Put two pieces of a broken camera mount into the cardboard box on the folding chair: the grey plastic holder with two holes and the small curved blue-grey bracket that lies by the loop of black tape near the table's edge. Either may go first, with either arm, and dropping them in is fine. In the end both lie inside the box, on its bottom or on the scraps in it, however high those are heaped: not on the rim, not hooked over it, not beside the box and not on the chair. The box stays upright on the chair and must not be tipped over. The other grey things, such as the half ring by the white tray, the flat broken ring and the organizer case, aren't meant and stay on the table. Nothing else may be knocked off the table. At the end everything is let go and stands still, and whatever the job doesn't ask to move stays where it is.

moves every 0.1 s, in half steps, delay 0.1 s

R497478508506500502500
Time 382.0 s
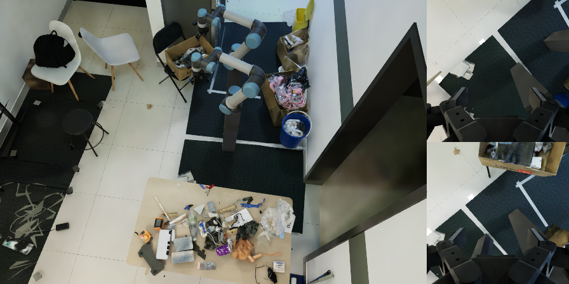C562 R488999814498600502571500570085 L479999690499600498573502568085

R486422525520498507500
R477352546539498514500
R475304552549500517500
R485304545547502519500
R494354528533502514500
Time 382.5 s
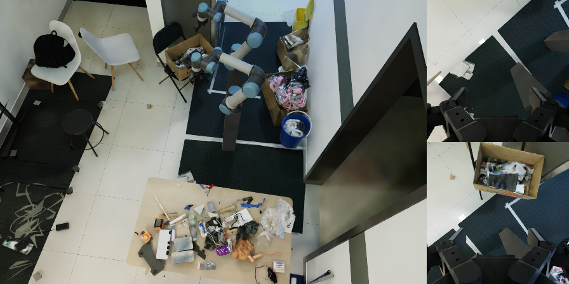C562 R484999821490596525571490569085 L479999690499600498573502568085

R501430512516500507500
R500484502
R500504498
R500504498
R502504498
R502504498
R502504498
R502504498
R502504498
R500504500
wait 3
L496498498
L485494491500498500500
L467486480500494500500
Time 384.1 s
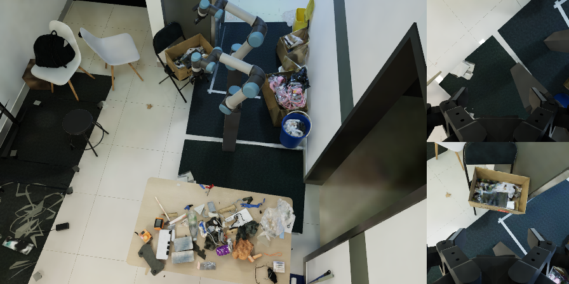C562 R484999824485592535572485568085 L479999689499600498573502568085

L446480465500492500500
L427476451500490500500
L409474432500488500500
L396474408500484500500
L384478381500482498500
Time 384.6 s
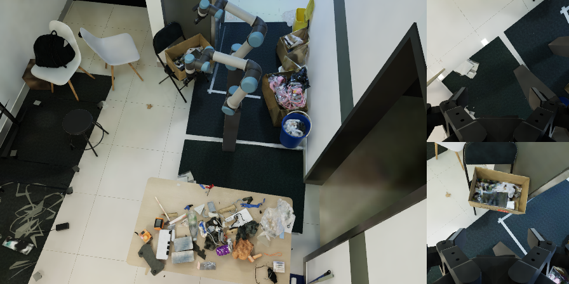C562 R484999824485592535572485568085 L464999679499600498568502573085

L380486351500480498500
L380494319502480500500
L388506283502478500500
L402520248502478500500
L426536214500476498500
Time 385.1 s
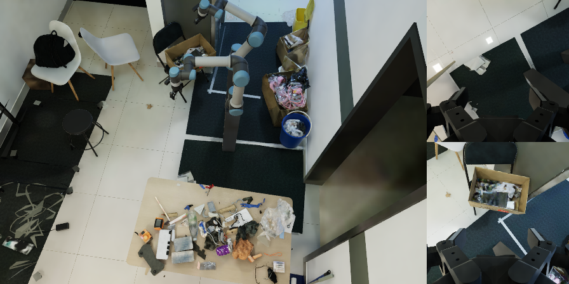C562 R484999824485592535572485568085 L438999641500600499556501583085

L462530306500484500500
L484540287500484500500
L510556249500482500500
L512550273500484500500
L545562267502484500500
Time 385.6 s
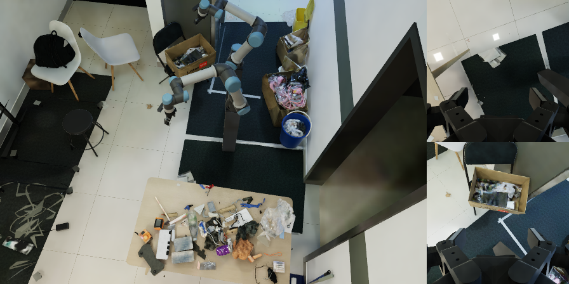C562 R484999824485592535572485568085 L432999586500600499543501590085

L579576238502482500500
L575570263500484500500
L606580273500484500500
L649594260500484500500
L637584285502484500500
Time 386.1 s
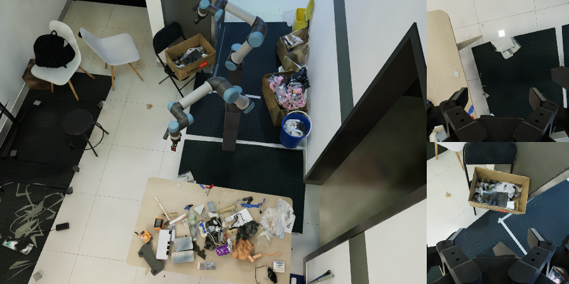C562 R484999824485592535572485568085 L448999536500600499532501595085

L660590305500486500500
L696602305500484500500
L679592326500486500500
L691594352502486500500
L714602364502486500500
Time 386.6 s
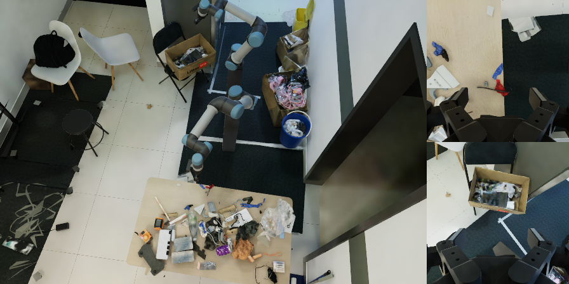C562 R484999824485592535572485568085 L486999491500600500520500598085

L695592379500486500500
L690588408500488500500
L699590421500488500500
L680580428502490500500
L661574452502490500500
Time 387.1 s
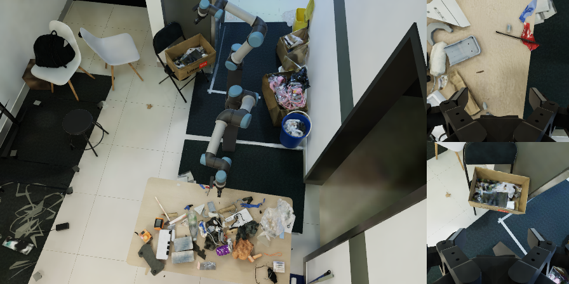C562 R484999824485592535572485568085 L531999467500600500510500599085

L654568462500492500500
L690586460500490500500
L643564477500492500500
L587542488
L540520497
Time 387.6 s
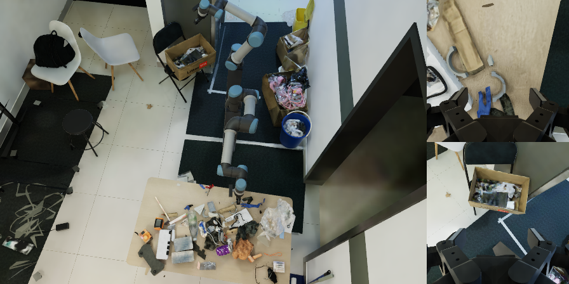C562 R484999824485592535572485568085 L564999459500600500504500600085

L512508499
L502506500
L502504500
L502506502
L502504502
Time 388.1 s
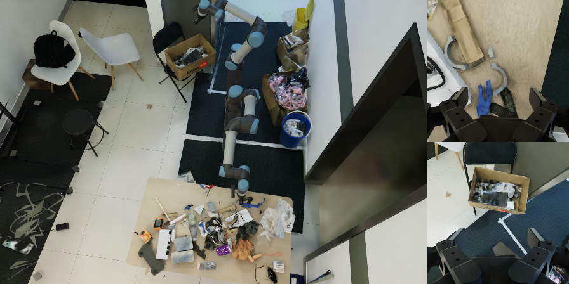C562 R484999824486592535572485568085 L567999459500600500503500600085

L502504502
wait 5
L502514504502500500460
L503524508500500500460
L501530510500498500460
L501528510500498500463
L500522506500498500477
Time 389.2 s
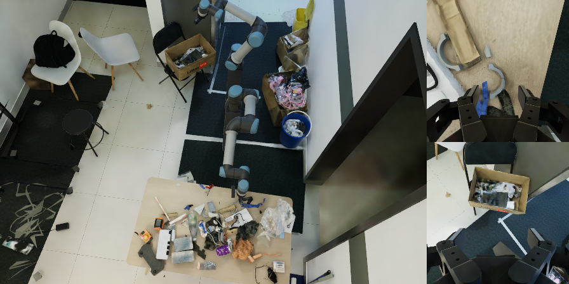C562 R484999824485592535572485568085 L567999460500600500503500600049

L500520506500498500489
L500520504
L500508502
L500508502
L500512502
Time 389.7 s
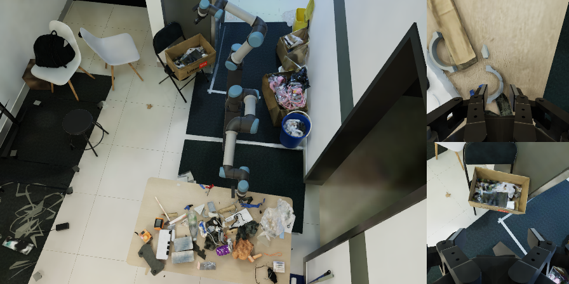C562 R484999824485592535572485568085 L567999461500600500502500600032

L500514502
L500512502
L500512502
L500510502
L500510502
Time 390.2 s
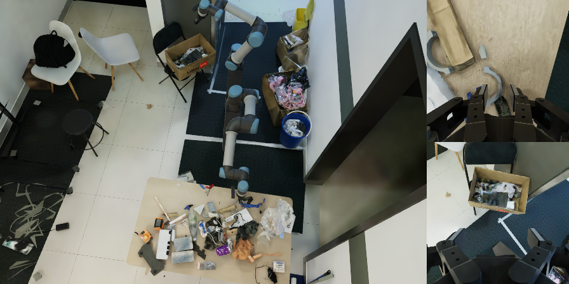C562 R484999824486592535572485568085 L568999461500600500502500600032

L500508502
L500506500
L500508500
L500510500
L500508500
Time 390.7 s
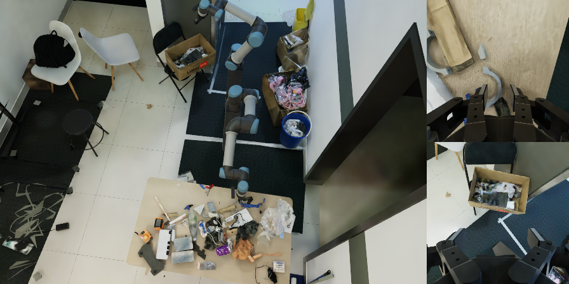C562 R484999824486592535572485568085 L568999461500600500502500600032

L500508502
L500510502
L500510502
L500510500
L500510500
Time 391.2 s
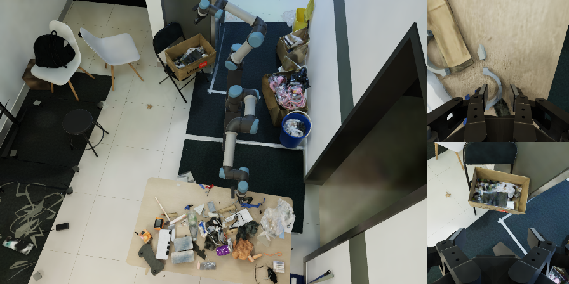C562 R484999824486592535572485568085 L568999461500600500502500600032

L500510502
L500508500
L500508500
L500506500
L500506500
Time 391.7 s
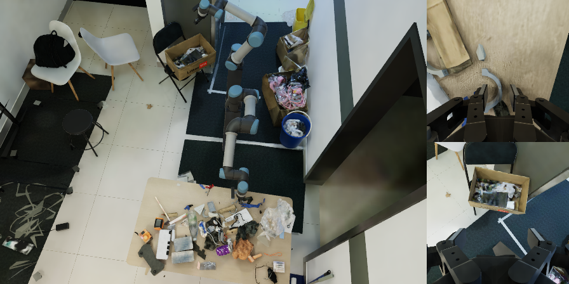C562 R484999824486592535572485568085 L568999461500600500502500600032

L500504500
hold
hold
hold
L500500500500500500468
L500500500500500500468
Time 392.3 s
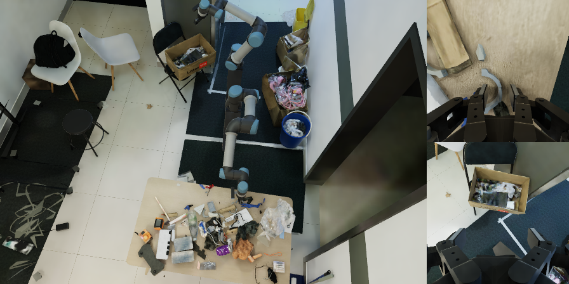C562 R484999824486592535572485568085 L568999461500600500502500600031

L500500500500500500470
L500500500500500500484
L500500500500500500492
L500500500500500500492
L500500500500500500492
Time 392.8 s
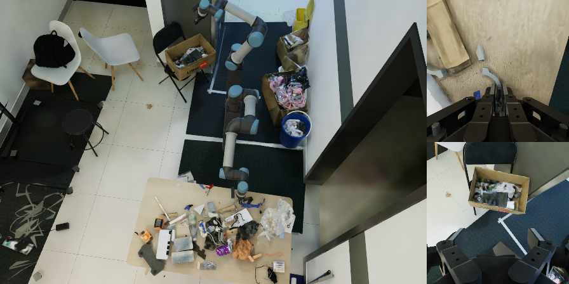C562 R484999824486592535572485568085 L568999461500600500502500600008

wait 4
L496490500
L494478498
L492472497
L492466495
L490462495
L490460495
L490458495
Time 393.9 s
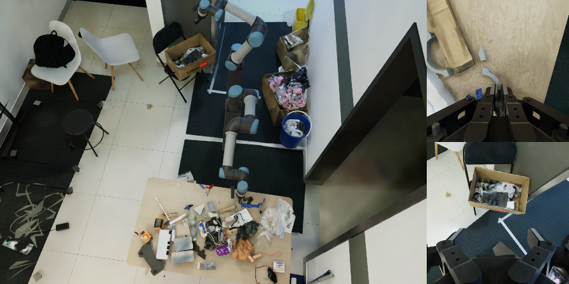C562 R484999824486592535572485568085 L567999461500600501502499600008

L494458494
L494456496
L496468496
L496478498
L496488498
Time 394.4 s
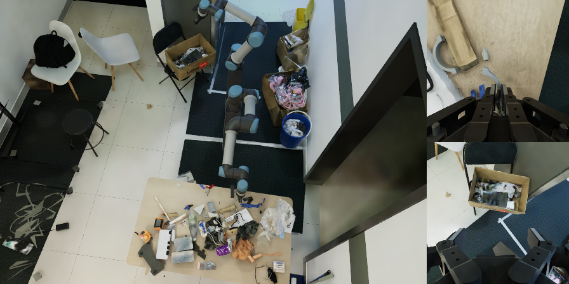C562 R484999824486592535572485568085 L566999461500600501502499600008

L496490498
L496492498
L496492498
L496492498
L496492498
L496492498
L496494498
L496494498
L496494498
L496494498
L496494498
L498494500
L498496500
hold
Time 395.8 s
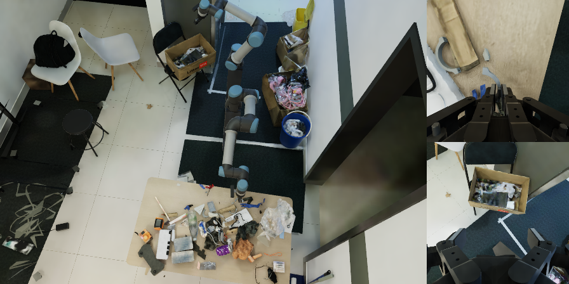C562 R484999824486592535572485568085 L566999461500600500502500600008

hold
hold
L484498499
L438498502498502500492
L368500508496506500492
L295500521494510500492
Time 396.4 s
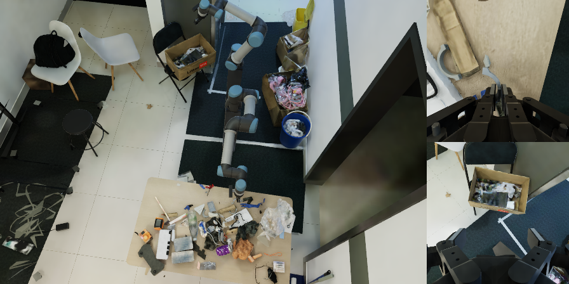C562 R484999824486592535572485568085 L559999461500600500502500600008

L232500543494514500492
L184500574492516501492
L283500558494512500492
L267500585492512503492
L229500624492516505492
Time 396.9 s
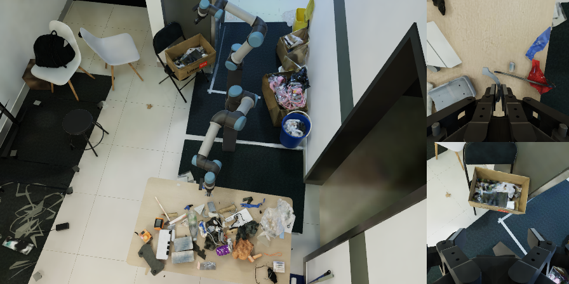C562 R484999824486592535572485568085 L505999472499600495512505599008

L257502618494514504492
L259498646494514504492
L244500693494516506492
L269498675494514506492
L288498700495516508492
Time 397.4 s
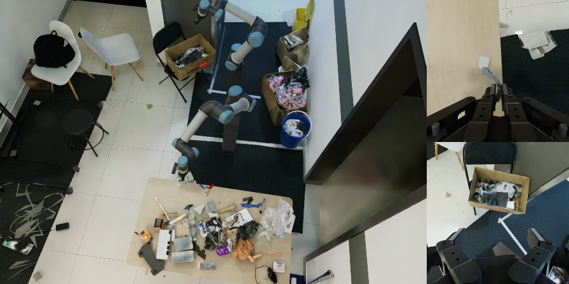C562 R484999824486592535572485568085 L446999506494599490523511597008

L291498742495516508492
L316500722496516506492
L344496730497516508492
L362498755499516510492
L379498732499514508492
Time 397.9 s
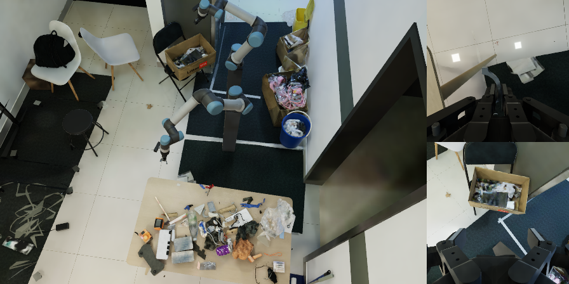C562 R484999824486592535572485568085 L407999553487598488534515593008

L410496722501514508492
L429498733501514508492
L439498710501514508492
L462498687501510508492
L477498676501510508492
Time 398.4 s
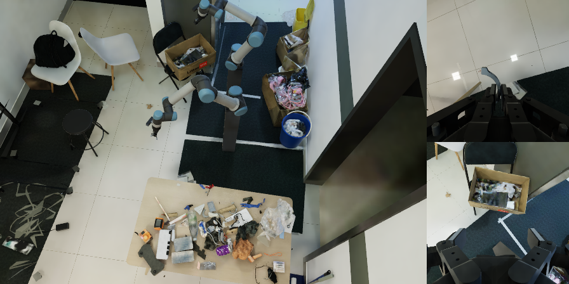C562 R484999824486592535572485568085 L387999604479597491542518589008

L478498716503512508492
L492496659502510506492
L500498596502506504492
L503498542
L501500510
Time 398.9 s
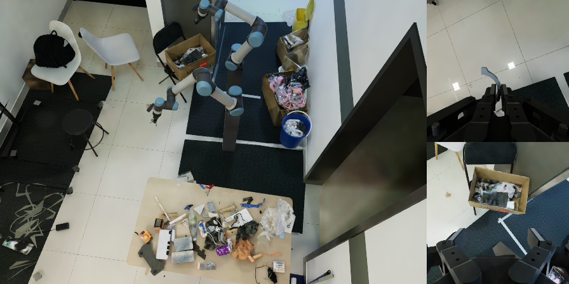C562 R484999824486592535572485568085 L384999638474596494547519586008

hold
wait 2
L491502515
L462506557500504502492
L420514625502510504492
L385526702504514506492
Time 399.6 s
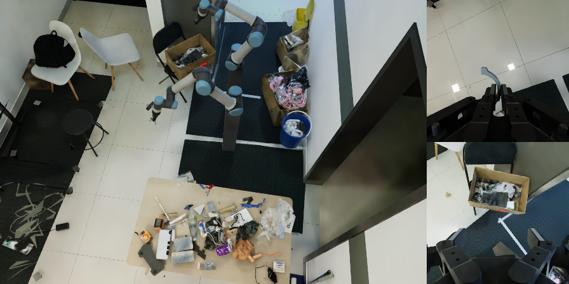C562 R484999824486592535572485568085 L380999645473596494548519585008

L365534775506518508492
L413528700504512506492
L419534744506514506492
L432542809510516507492
L438538783508514505492
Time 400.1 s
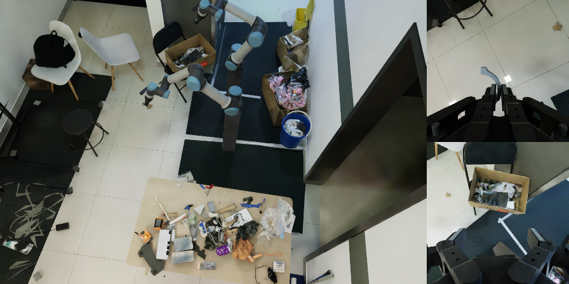C562 R484999824486592535572485568085 L358999695467594502557518580008

L474546810510516505492
L507552866512520505492
L511548830510518505492
L553552835512518503492
L601558862514520503492
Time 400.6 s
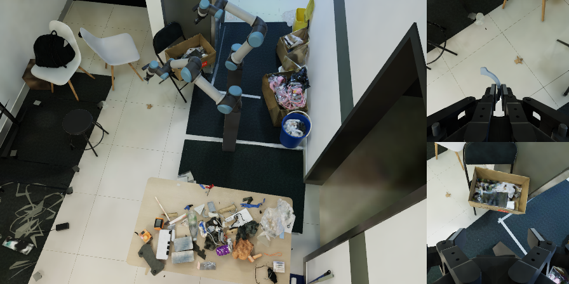C562 R484999824486592535572485568085 L354999770464592515566514573008

L595552825512518501492
L632554802512518499492
L666556802512518499492
L652550771512516499492
L665548730510514497492
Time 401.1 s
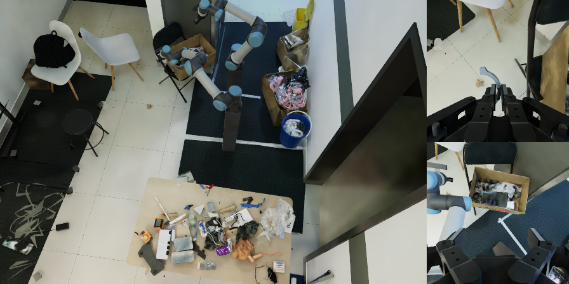C562 R484999824486592535572485568085 L382999844466589530576507564008

L676546709510514497492
L658542684510514497492
L639536637508510497492
L617530605506508498492
L619530607506508498492
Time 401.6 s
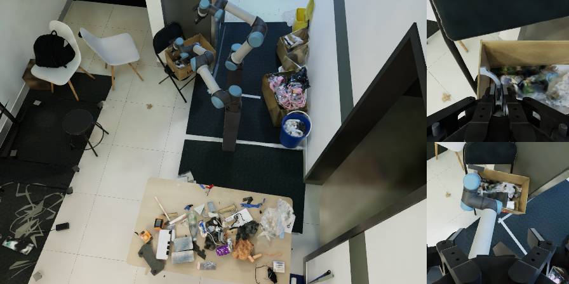C562 R484999824486592535572485568085 L414999883471587540582502557008

L555518545
L515512509
L502508498
L500508498
L500508498
L500508498
L500508496
L500508496
L500506498
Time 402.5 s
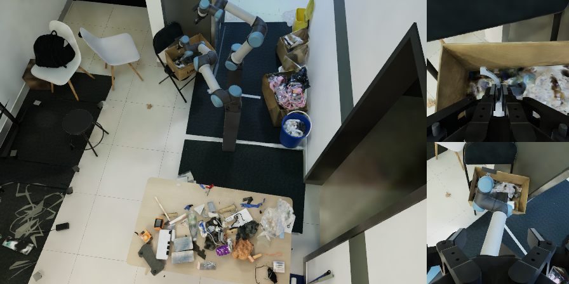C562 R484999824486592535572485568085 L425999892472586542583500555008

L500504498
L500504498
L500504498
hold
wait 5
L502496496498500500540
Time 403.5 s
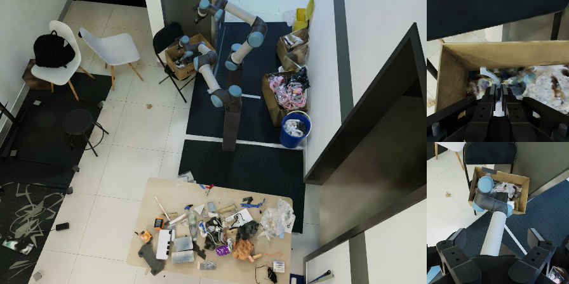C562 R484999824486592535572485568085 L425999892472586542583500555008

L504490494500500500540
L505478492500500500540
L505470492500500500540
L504468494500500500540
L502478498500500500540
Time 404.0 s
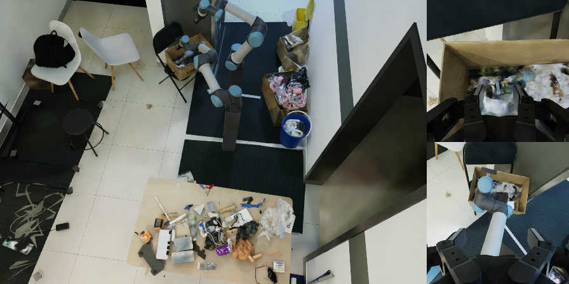C562 R484999824486592535572485568085 L425999891473587541583500555048

L502486502502500500531
L500492502500500500520
L500492502500500500509
L500492502
L500494502
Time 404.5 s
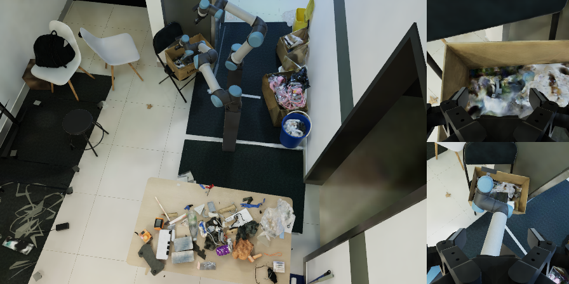C562 R484999824486592535572485568085 L426999890473587541583500555085

L500494502
L500494502
L500494500
L500494500
L500494502
L500494502
L500494502
hold
L500494502
L500494502
L485492487502498500500
L441484448500488500500
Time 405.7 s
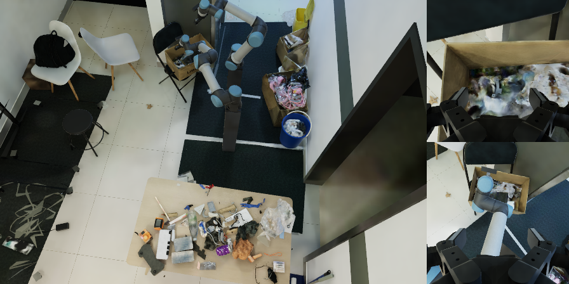C562 R484999824486592535572485568085 L425999890473587541583500555085

L374472386500476498500
L314460314498462498500
L273448244500450496500
L344460314500464498500
L341454272500458496500
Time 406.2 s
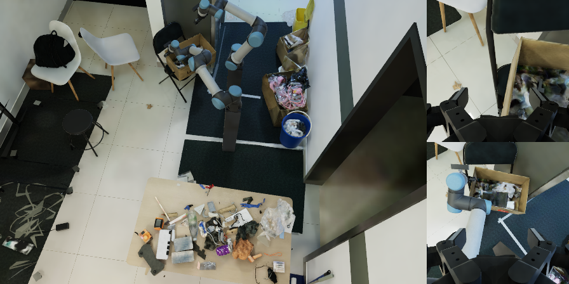C562 R484999824486592535572485568085 L393999856466588533568499573085

L335450204500450494500
L350454229500454496500
L373450200500450496500
L393446146500444496500
L407452179500450496500
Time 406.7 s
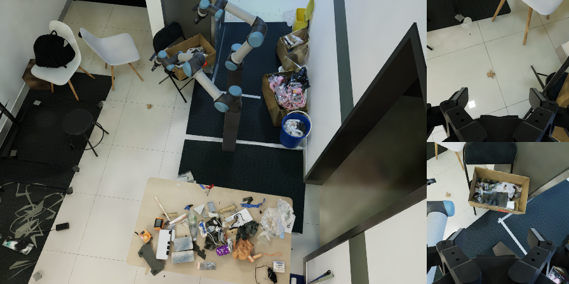C562 R484999824486592535572485568085 L363999798460590519540498592085

L445450173500450498500
L479452139500442496500
L487456174500448496500
L521458194502450498500
L554460190502450498500
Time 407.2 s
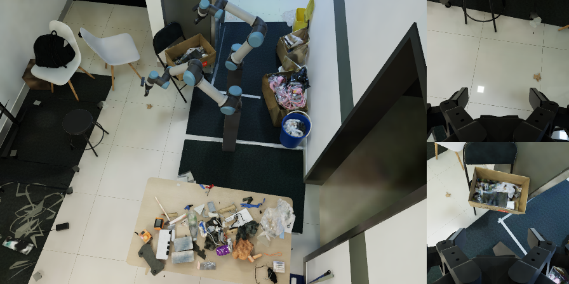C562 R484999824486592535572485568085 L353999722459591502499497600085

L552464220502454498500
L569466259500460498500
L586470276500460498500
L579474301500464498500
L572478347502470500500
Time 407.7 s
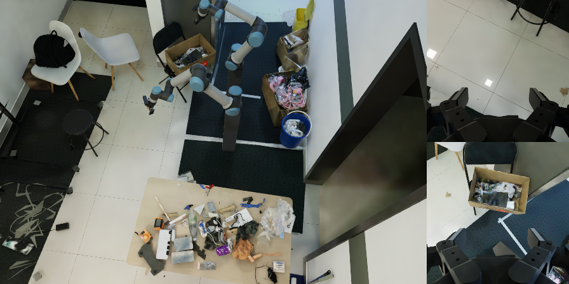C562 R484999824486592535572485568085 L369999663463592489465497594085

L565484382502478500500
L567484382502478498500
L531490448500490500500
L509494485
L502496498
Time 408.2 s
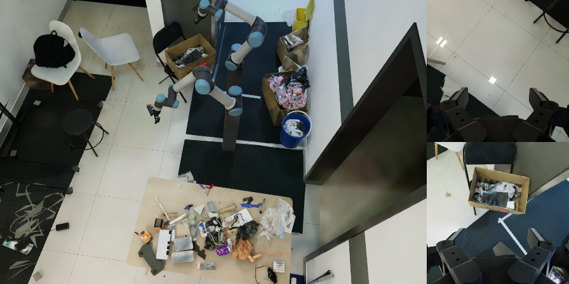C562 R484999824486592535572485568085 L380999641466593485452497588085

L500496498
L502496498
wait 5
L497500484500498500500
L492500440500490498500
L488500373500478498500
L493502300502464498500
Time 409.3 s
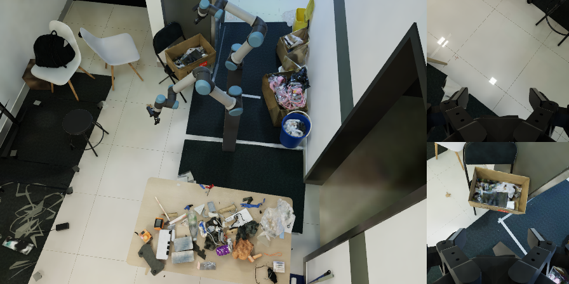C562 R484999824486592535572485568085 L380999635466593483449497586085

L507506237502454498500
L536508183502444496500
L532508282502462496500
L563508258502458496500
L602506215504450496500
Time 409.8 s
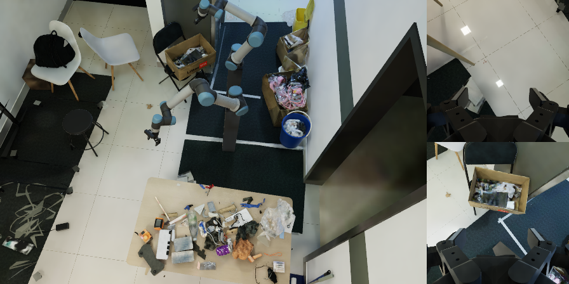C562 R484999824486592535572485568085 L384999581475593474424497564085

L596506241502454498500
L632508239504454498500
L682508220504448498500
L664506247504454498500
L696508269502452498500
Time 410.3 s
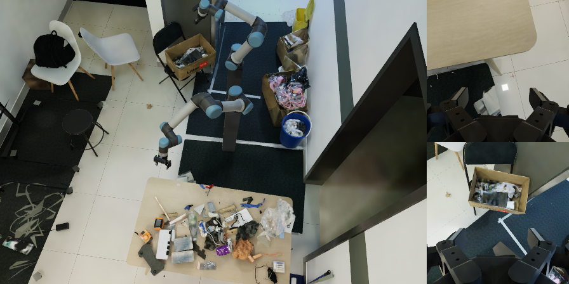C562 R484999824486592535572485568085 L414999518488594469405498531085

L736508270504450498500
L715508294502454498500
L723510327504458498500
L743508346504458498500
L718506364504464498500
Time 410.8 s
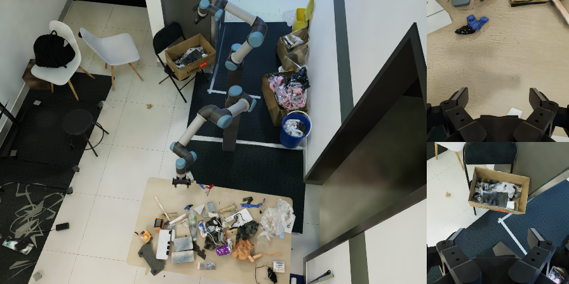C562 R484999824486592535572485568085 L459999475500595469400499498085

L700508399502468498500
L685508420502470498500
L719508410502466500500
L637510451502480500500
L563510480502492500500
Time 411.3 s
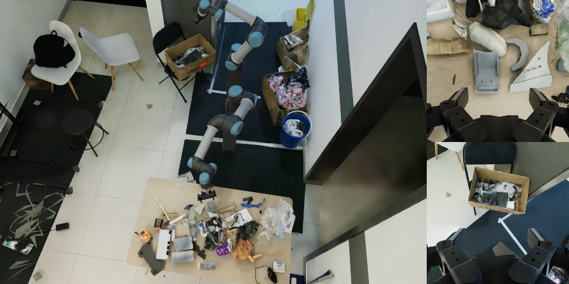C562 R484999824486592535572485568085 L506999452508595471404500472085

L514510497
L502508500
L500508500
L500508500
L500510500
L500510500
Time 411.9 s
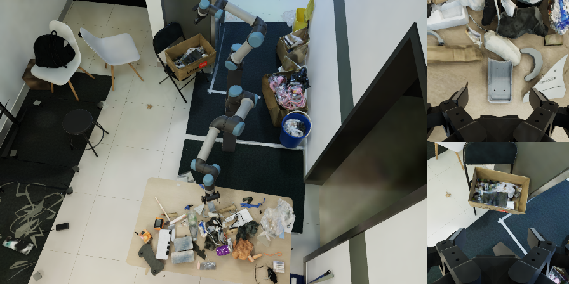C562 R484999824486592535572485568085 L511999450509596472405500470085

L500506500
L498504502
L500504502
L500504500
hold
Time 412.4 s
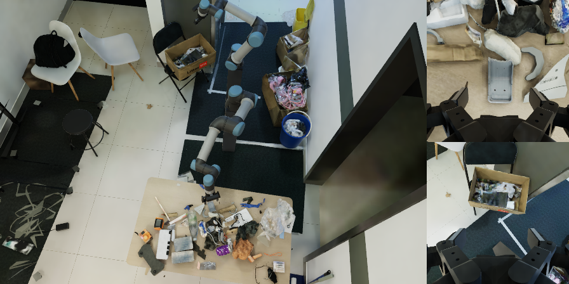C562 R484999824486592535572485568085 L511999450509596472405500470085

hold
hold
hold
L500514496500500500480
L499522492500502500480
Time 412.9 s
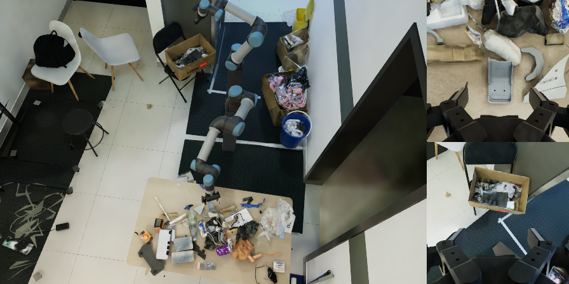C562 R484999824486592535572485568085 L511999450509596472405500470084

L501528488498502500482
L501524490
L501522490
L501522492500502498500
L503520490
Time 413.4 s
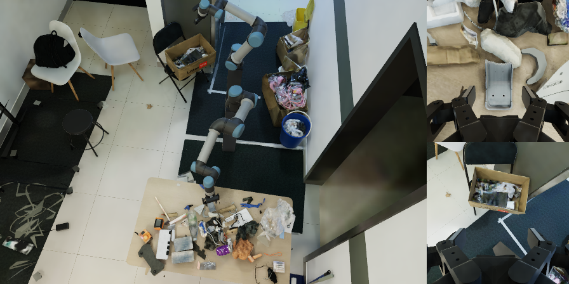C562 R484999824486592535572485568085 L511999448509595471404500471065

L504512494
L502510494
L502510496
L502514496498502500500
L504514496
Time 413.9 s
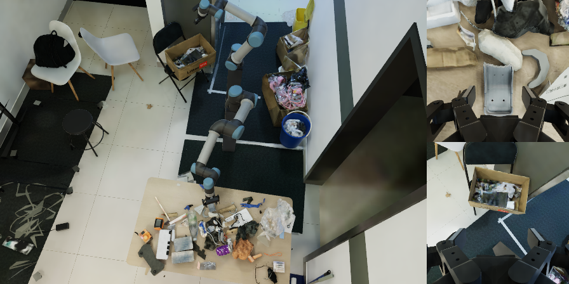C562 R484999824486592535572485568085 L511999446509595471404500472065

L502512496
L502508494
L502508496
L502506498
L502506498
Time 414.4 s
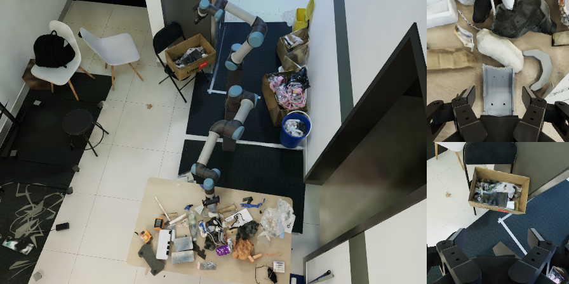C562 R484999824486592535572485568085 L511999446509595470404500472065

L502506498
L502508498
L502506498
L502506498
L502506498
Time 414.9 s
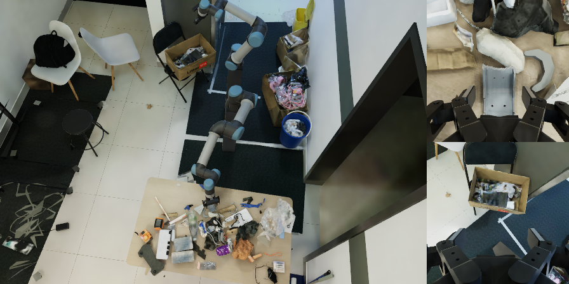C562 R484999824486592535572485568085 L511999445509595470404500472065

L502506498
L500508498
L500506498
L502508498
L502506498
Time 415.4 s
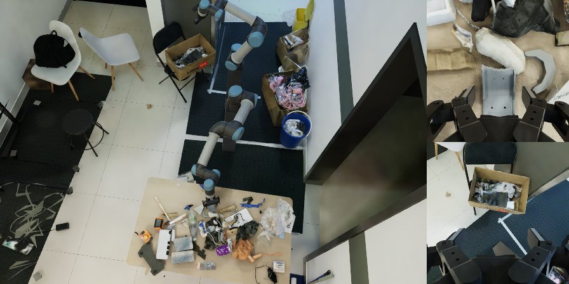C562 R484999824486592535572485568085 L511999445509595470404500472065

L502506498
L500506498
L500504498
hold
hold
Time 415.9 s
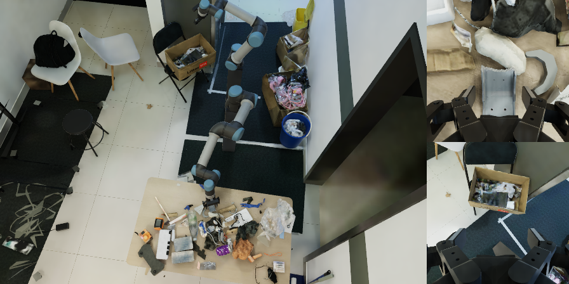C562 R484999824486592535572485568085 L512999445509595470404500472065

hold
L500500500500500500460
L500500500500500500460
L500500500500500500460
L500500500500500500460
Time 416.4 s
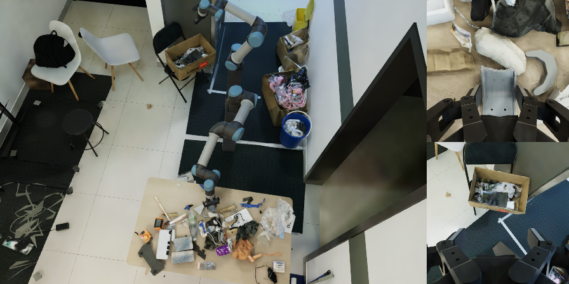C562 R484999824486592535572485568085 L512999445509595470404500472048

L500502500500500500460
L500502500500500500460
L500500500500500500460
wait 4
L500490502
L500478502
L500474502
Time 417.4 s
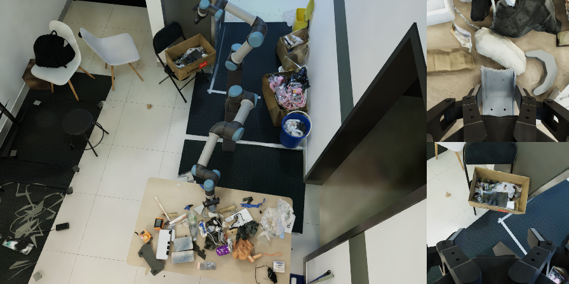C562 R484999824486592535572485568085 L512999445509595470404500472046

L500468504
L498464506
L498460506
L496462506
L497462510
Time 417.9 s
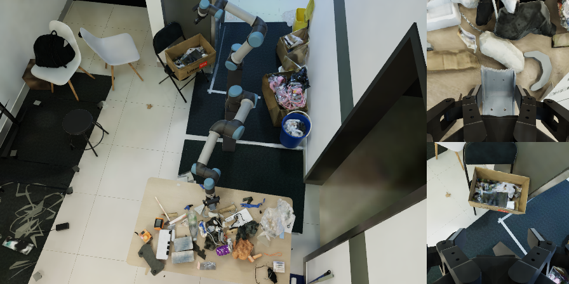C562 R484999824486592535572485568085 L512999446509595471404500472046

L497462510
L495462514
L493464516
L493468516
L495476508
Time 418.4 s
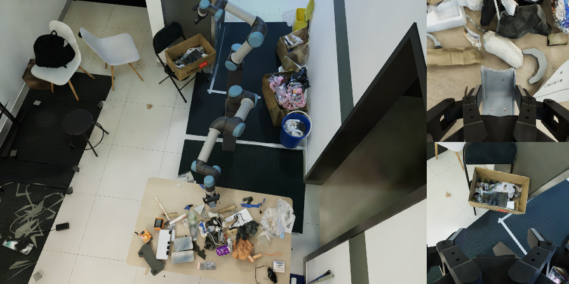C562 R484999824486592535572485568085 L512999449509595471404501472046

L496486502
L496490500
L496490500
L496490500
L498492500
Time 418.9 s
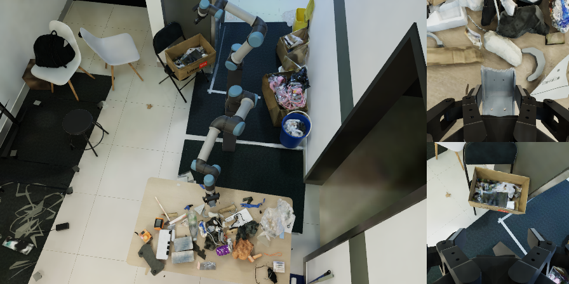C562 R484999824486592535572485568085 L512999450509595471404500472046

L498494498
L498494498
L498496500
hold
hold
hold
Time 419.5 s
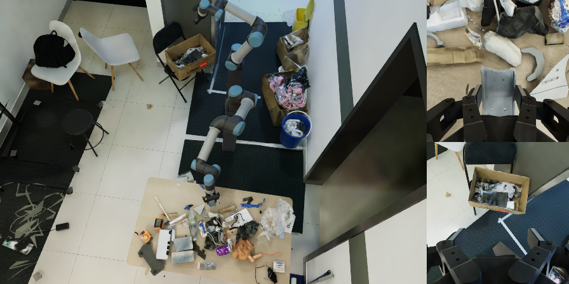C562 R484999824486592535572485568085 L511999450509595470404500472046

hold
L480498505500502500490
L429498523500510500490
L353498553498522500490
L276498595498534500490
L216498640496546502490
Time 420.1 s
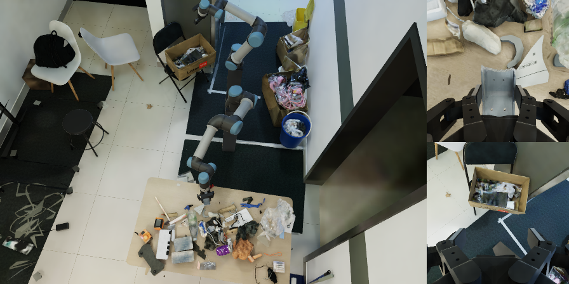C562 R484999824486592535572485568085 L495999455506595469402500480046

L302498605498532502490
L286498638498538502490
L257498688498546500490
L283500674498542500490
L289498706496544502490
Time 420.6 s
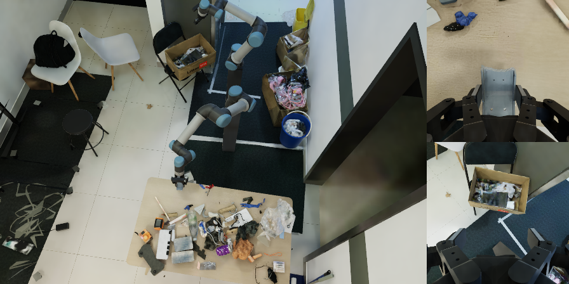C562 R484999824486592535572485568085 L441999489495594467401499513046

L286498754498550504490
L310498731498546502490
L338496749498546502490
L354500784496552502490
L372500757498546502490
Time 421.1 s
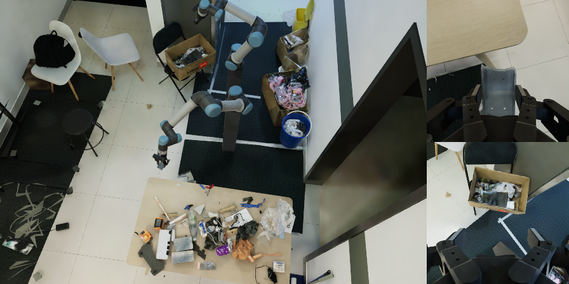C562 R484999824486592535572485568085 L401999539483594469411498545046

L406496751498544502490
L429498765498546502490
L441500738498542502490
L466498715498538504490
L483498704500536504490
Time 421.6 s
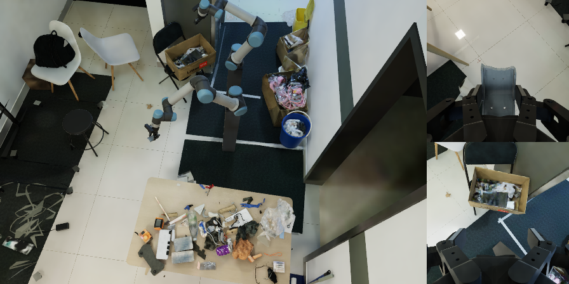C562 R484999824486592535572485568085 L382999597471593476432498573046

L490498751500544502490
L502496686500532502490
L507498614498520500490
L503498550500510502490
L501500512
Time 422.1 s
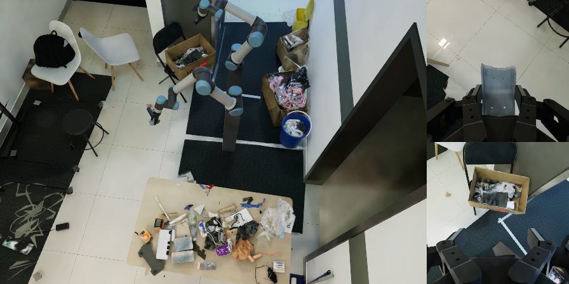C562 R484999824486592535572485568085 L381999636465592483451497587046

hold
hold
hold
L491502515500502498490
L462508557498510500490
L422516625498524500490
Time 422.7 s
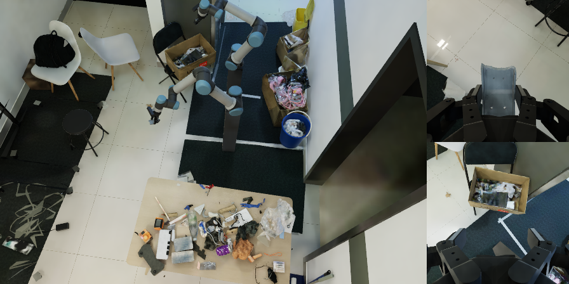C562 R484999824486592535572485568085 L380999638464592484452497588046

L388528700498538502490
L371536773500550502490
L416530698500534502490
L423536741500540502490
L433546805498548504490
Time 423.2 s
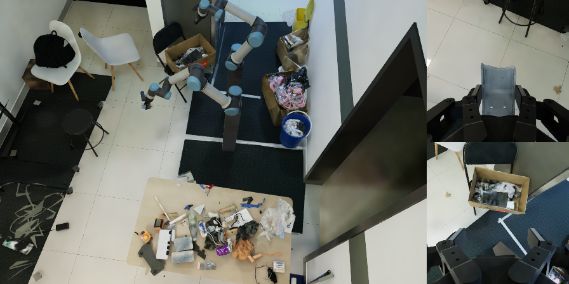C562 R484999824486592535572485568085 L358999681459591494478497597046

L440540776498544504490
L471548806498548504490
L505554856500556502490
L507550824500550502490
L549554826500550502490
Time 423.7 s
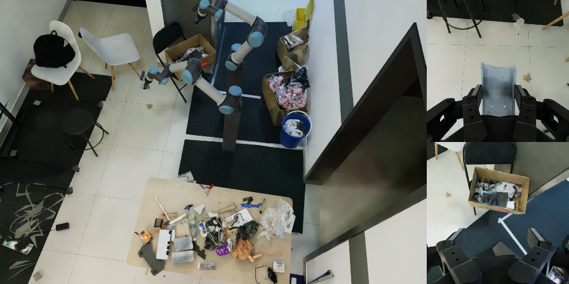C562 R484999824486592535572485568085 L350999753457590510517497599046

L591562853500554504490
L586556817500550504490
L619556795500548504490
L653558797500550504490
L639552766500544504490
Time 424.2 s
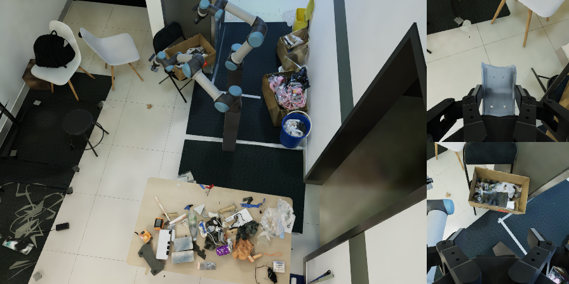C562 R484999824486592535572485568085 L368999820460588525551498586046

L651550727500540502490
L664548708500538504490
L646542685500534502490
L629538638500526502490
L607532605500522502490
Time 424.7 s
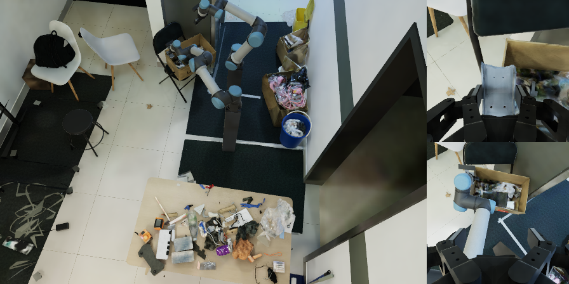C562 R484999824486592535572485568085 L401999871467587537575499567046

L611532605500522502490
L553520545498510500490
L515510511
L502508500
L502508500
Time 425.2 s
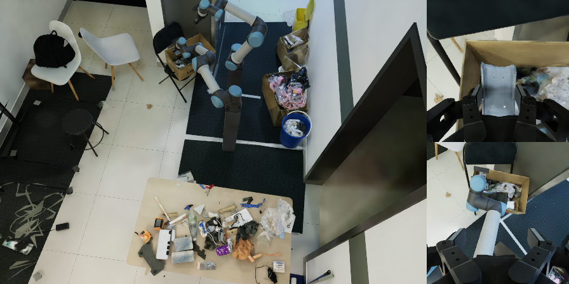C562 R484999824486592535572485568085 L416999885470587540581500559046

L502508500
L502506500
L502508500
L502508500
L502506500
L502506500
L502508500
L502506500
L502506500
L502506500
L502504500
L502504500
L502504500
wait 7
L502496498500500500539
L504490496500500500539
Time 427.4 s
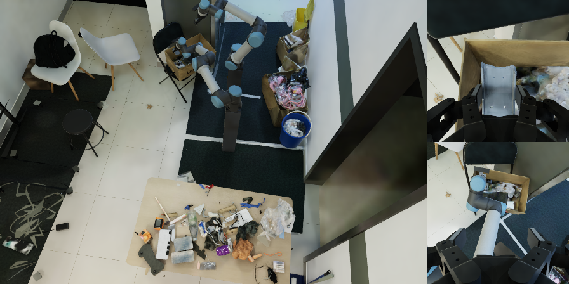C562 R484999824486592535572485568085 L416999885471587540581500559046

L506478494500500500539
L505468492502500500532
L504468494502500500520
L502478496502500500509
L498486500
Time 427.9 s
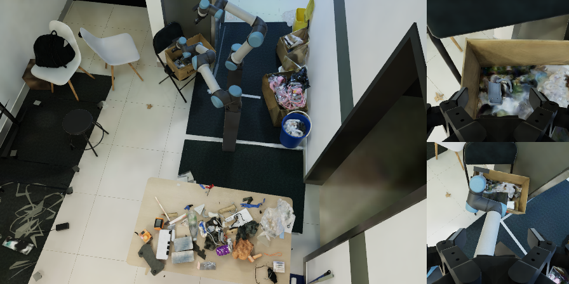C562 R484999824486592535572485568085 L417999883471587540581500559085

L498490500
L498490500
L498490500
L498490500
L498490500
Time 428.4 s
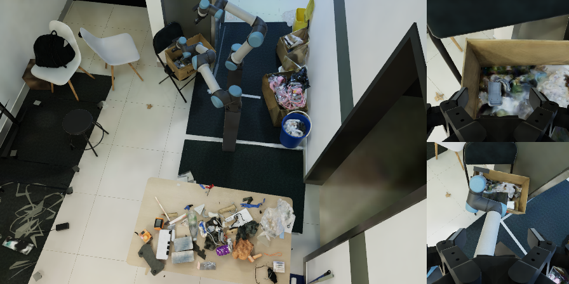C562 R484999824486592535572485568085 L417999883471587540581500559085

L498490500
L498494500
L498494500
L498494500
L498494500
L498496500
L498496500
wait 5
L504482494498500498500
L518446475490500495500
L541400447481500487500
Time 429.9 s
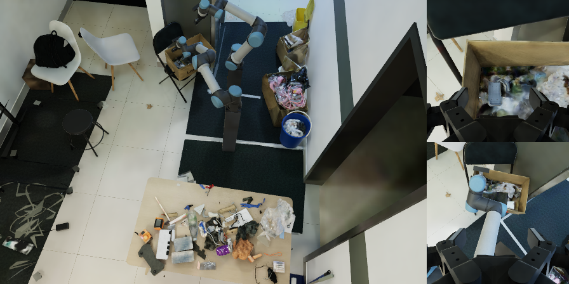C562 R484999824486592535572485568085 L418999882472587540581500559085

L559374420475500484500
L564376412477500481500
L550412431483500487500
L528458466492500493500
L509492491
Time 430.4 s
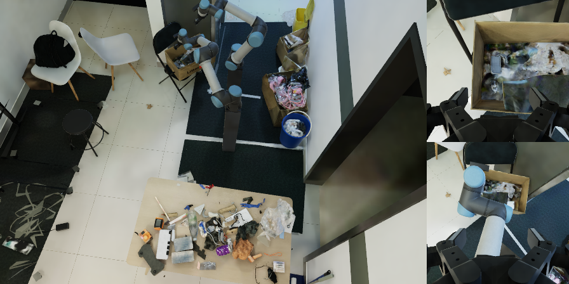C562 R484999824486592535572485568085 L428999867481595526581500559085

L504504500
L502504500
L502504500
hold
hold
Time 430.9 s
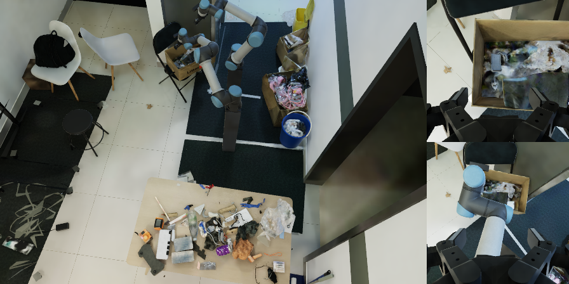C562 R484999824486592535572485568085 L429999866482595525581500559085

hold
hold
hold
hold
hold
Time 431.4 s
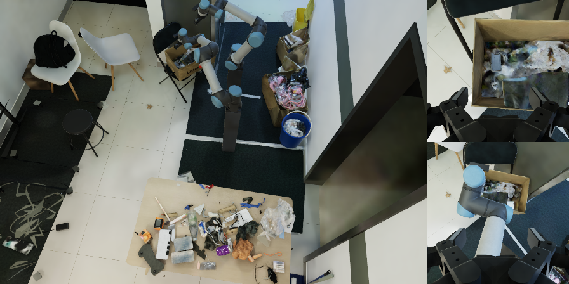C562 R484999824486592535572485568085 L429999866482595525581500559085

hold
hold
hold
hold
hold
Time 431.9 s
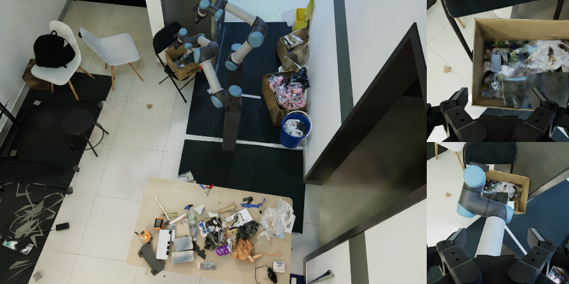C562 R484999824486592535572485568085 L429999866482595525581500559085

done
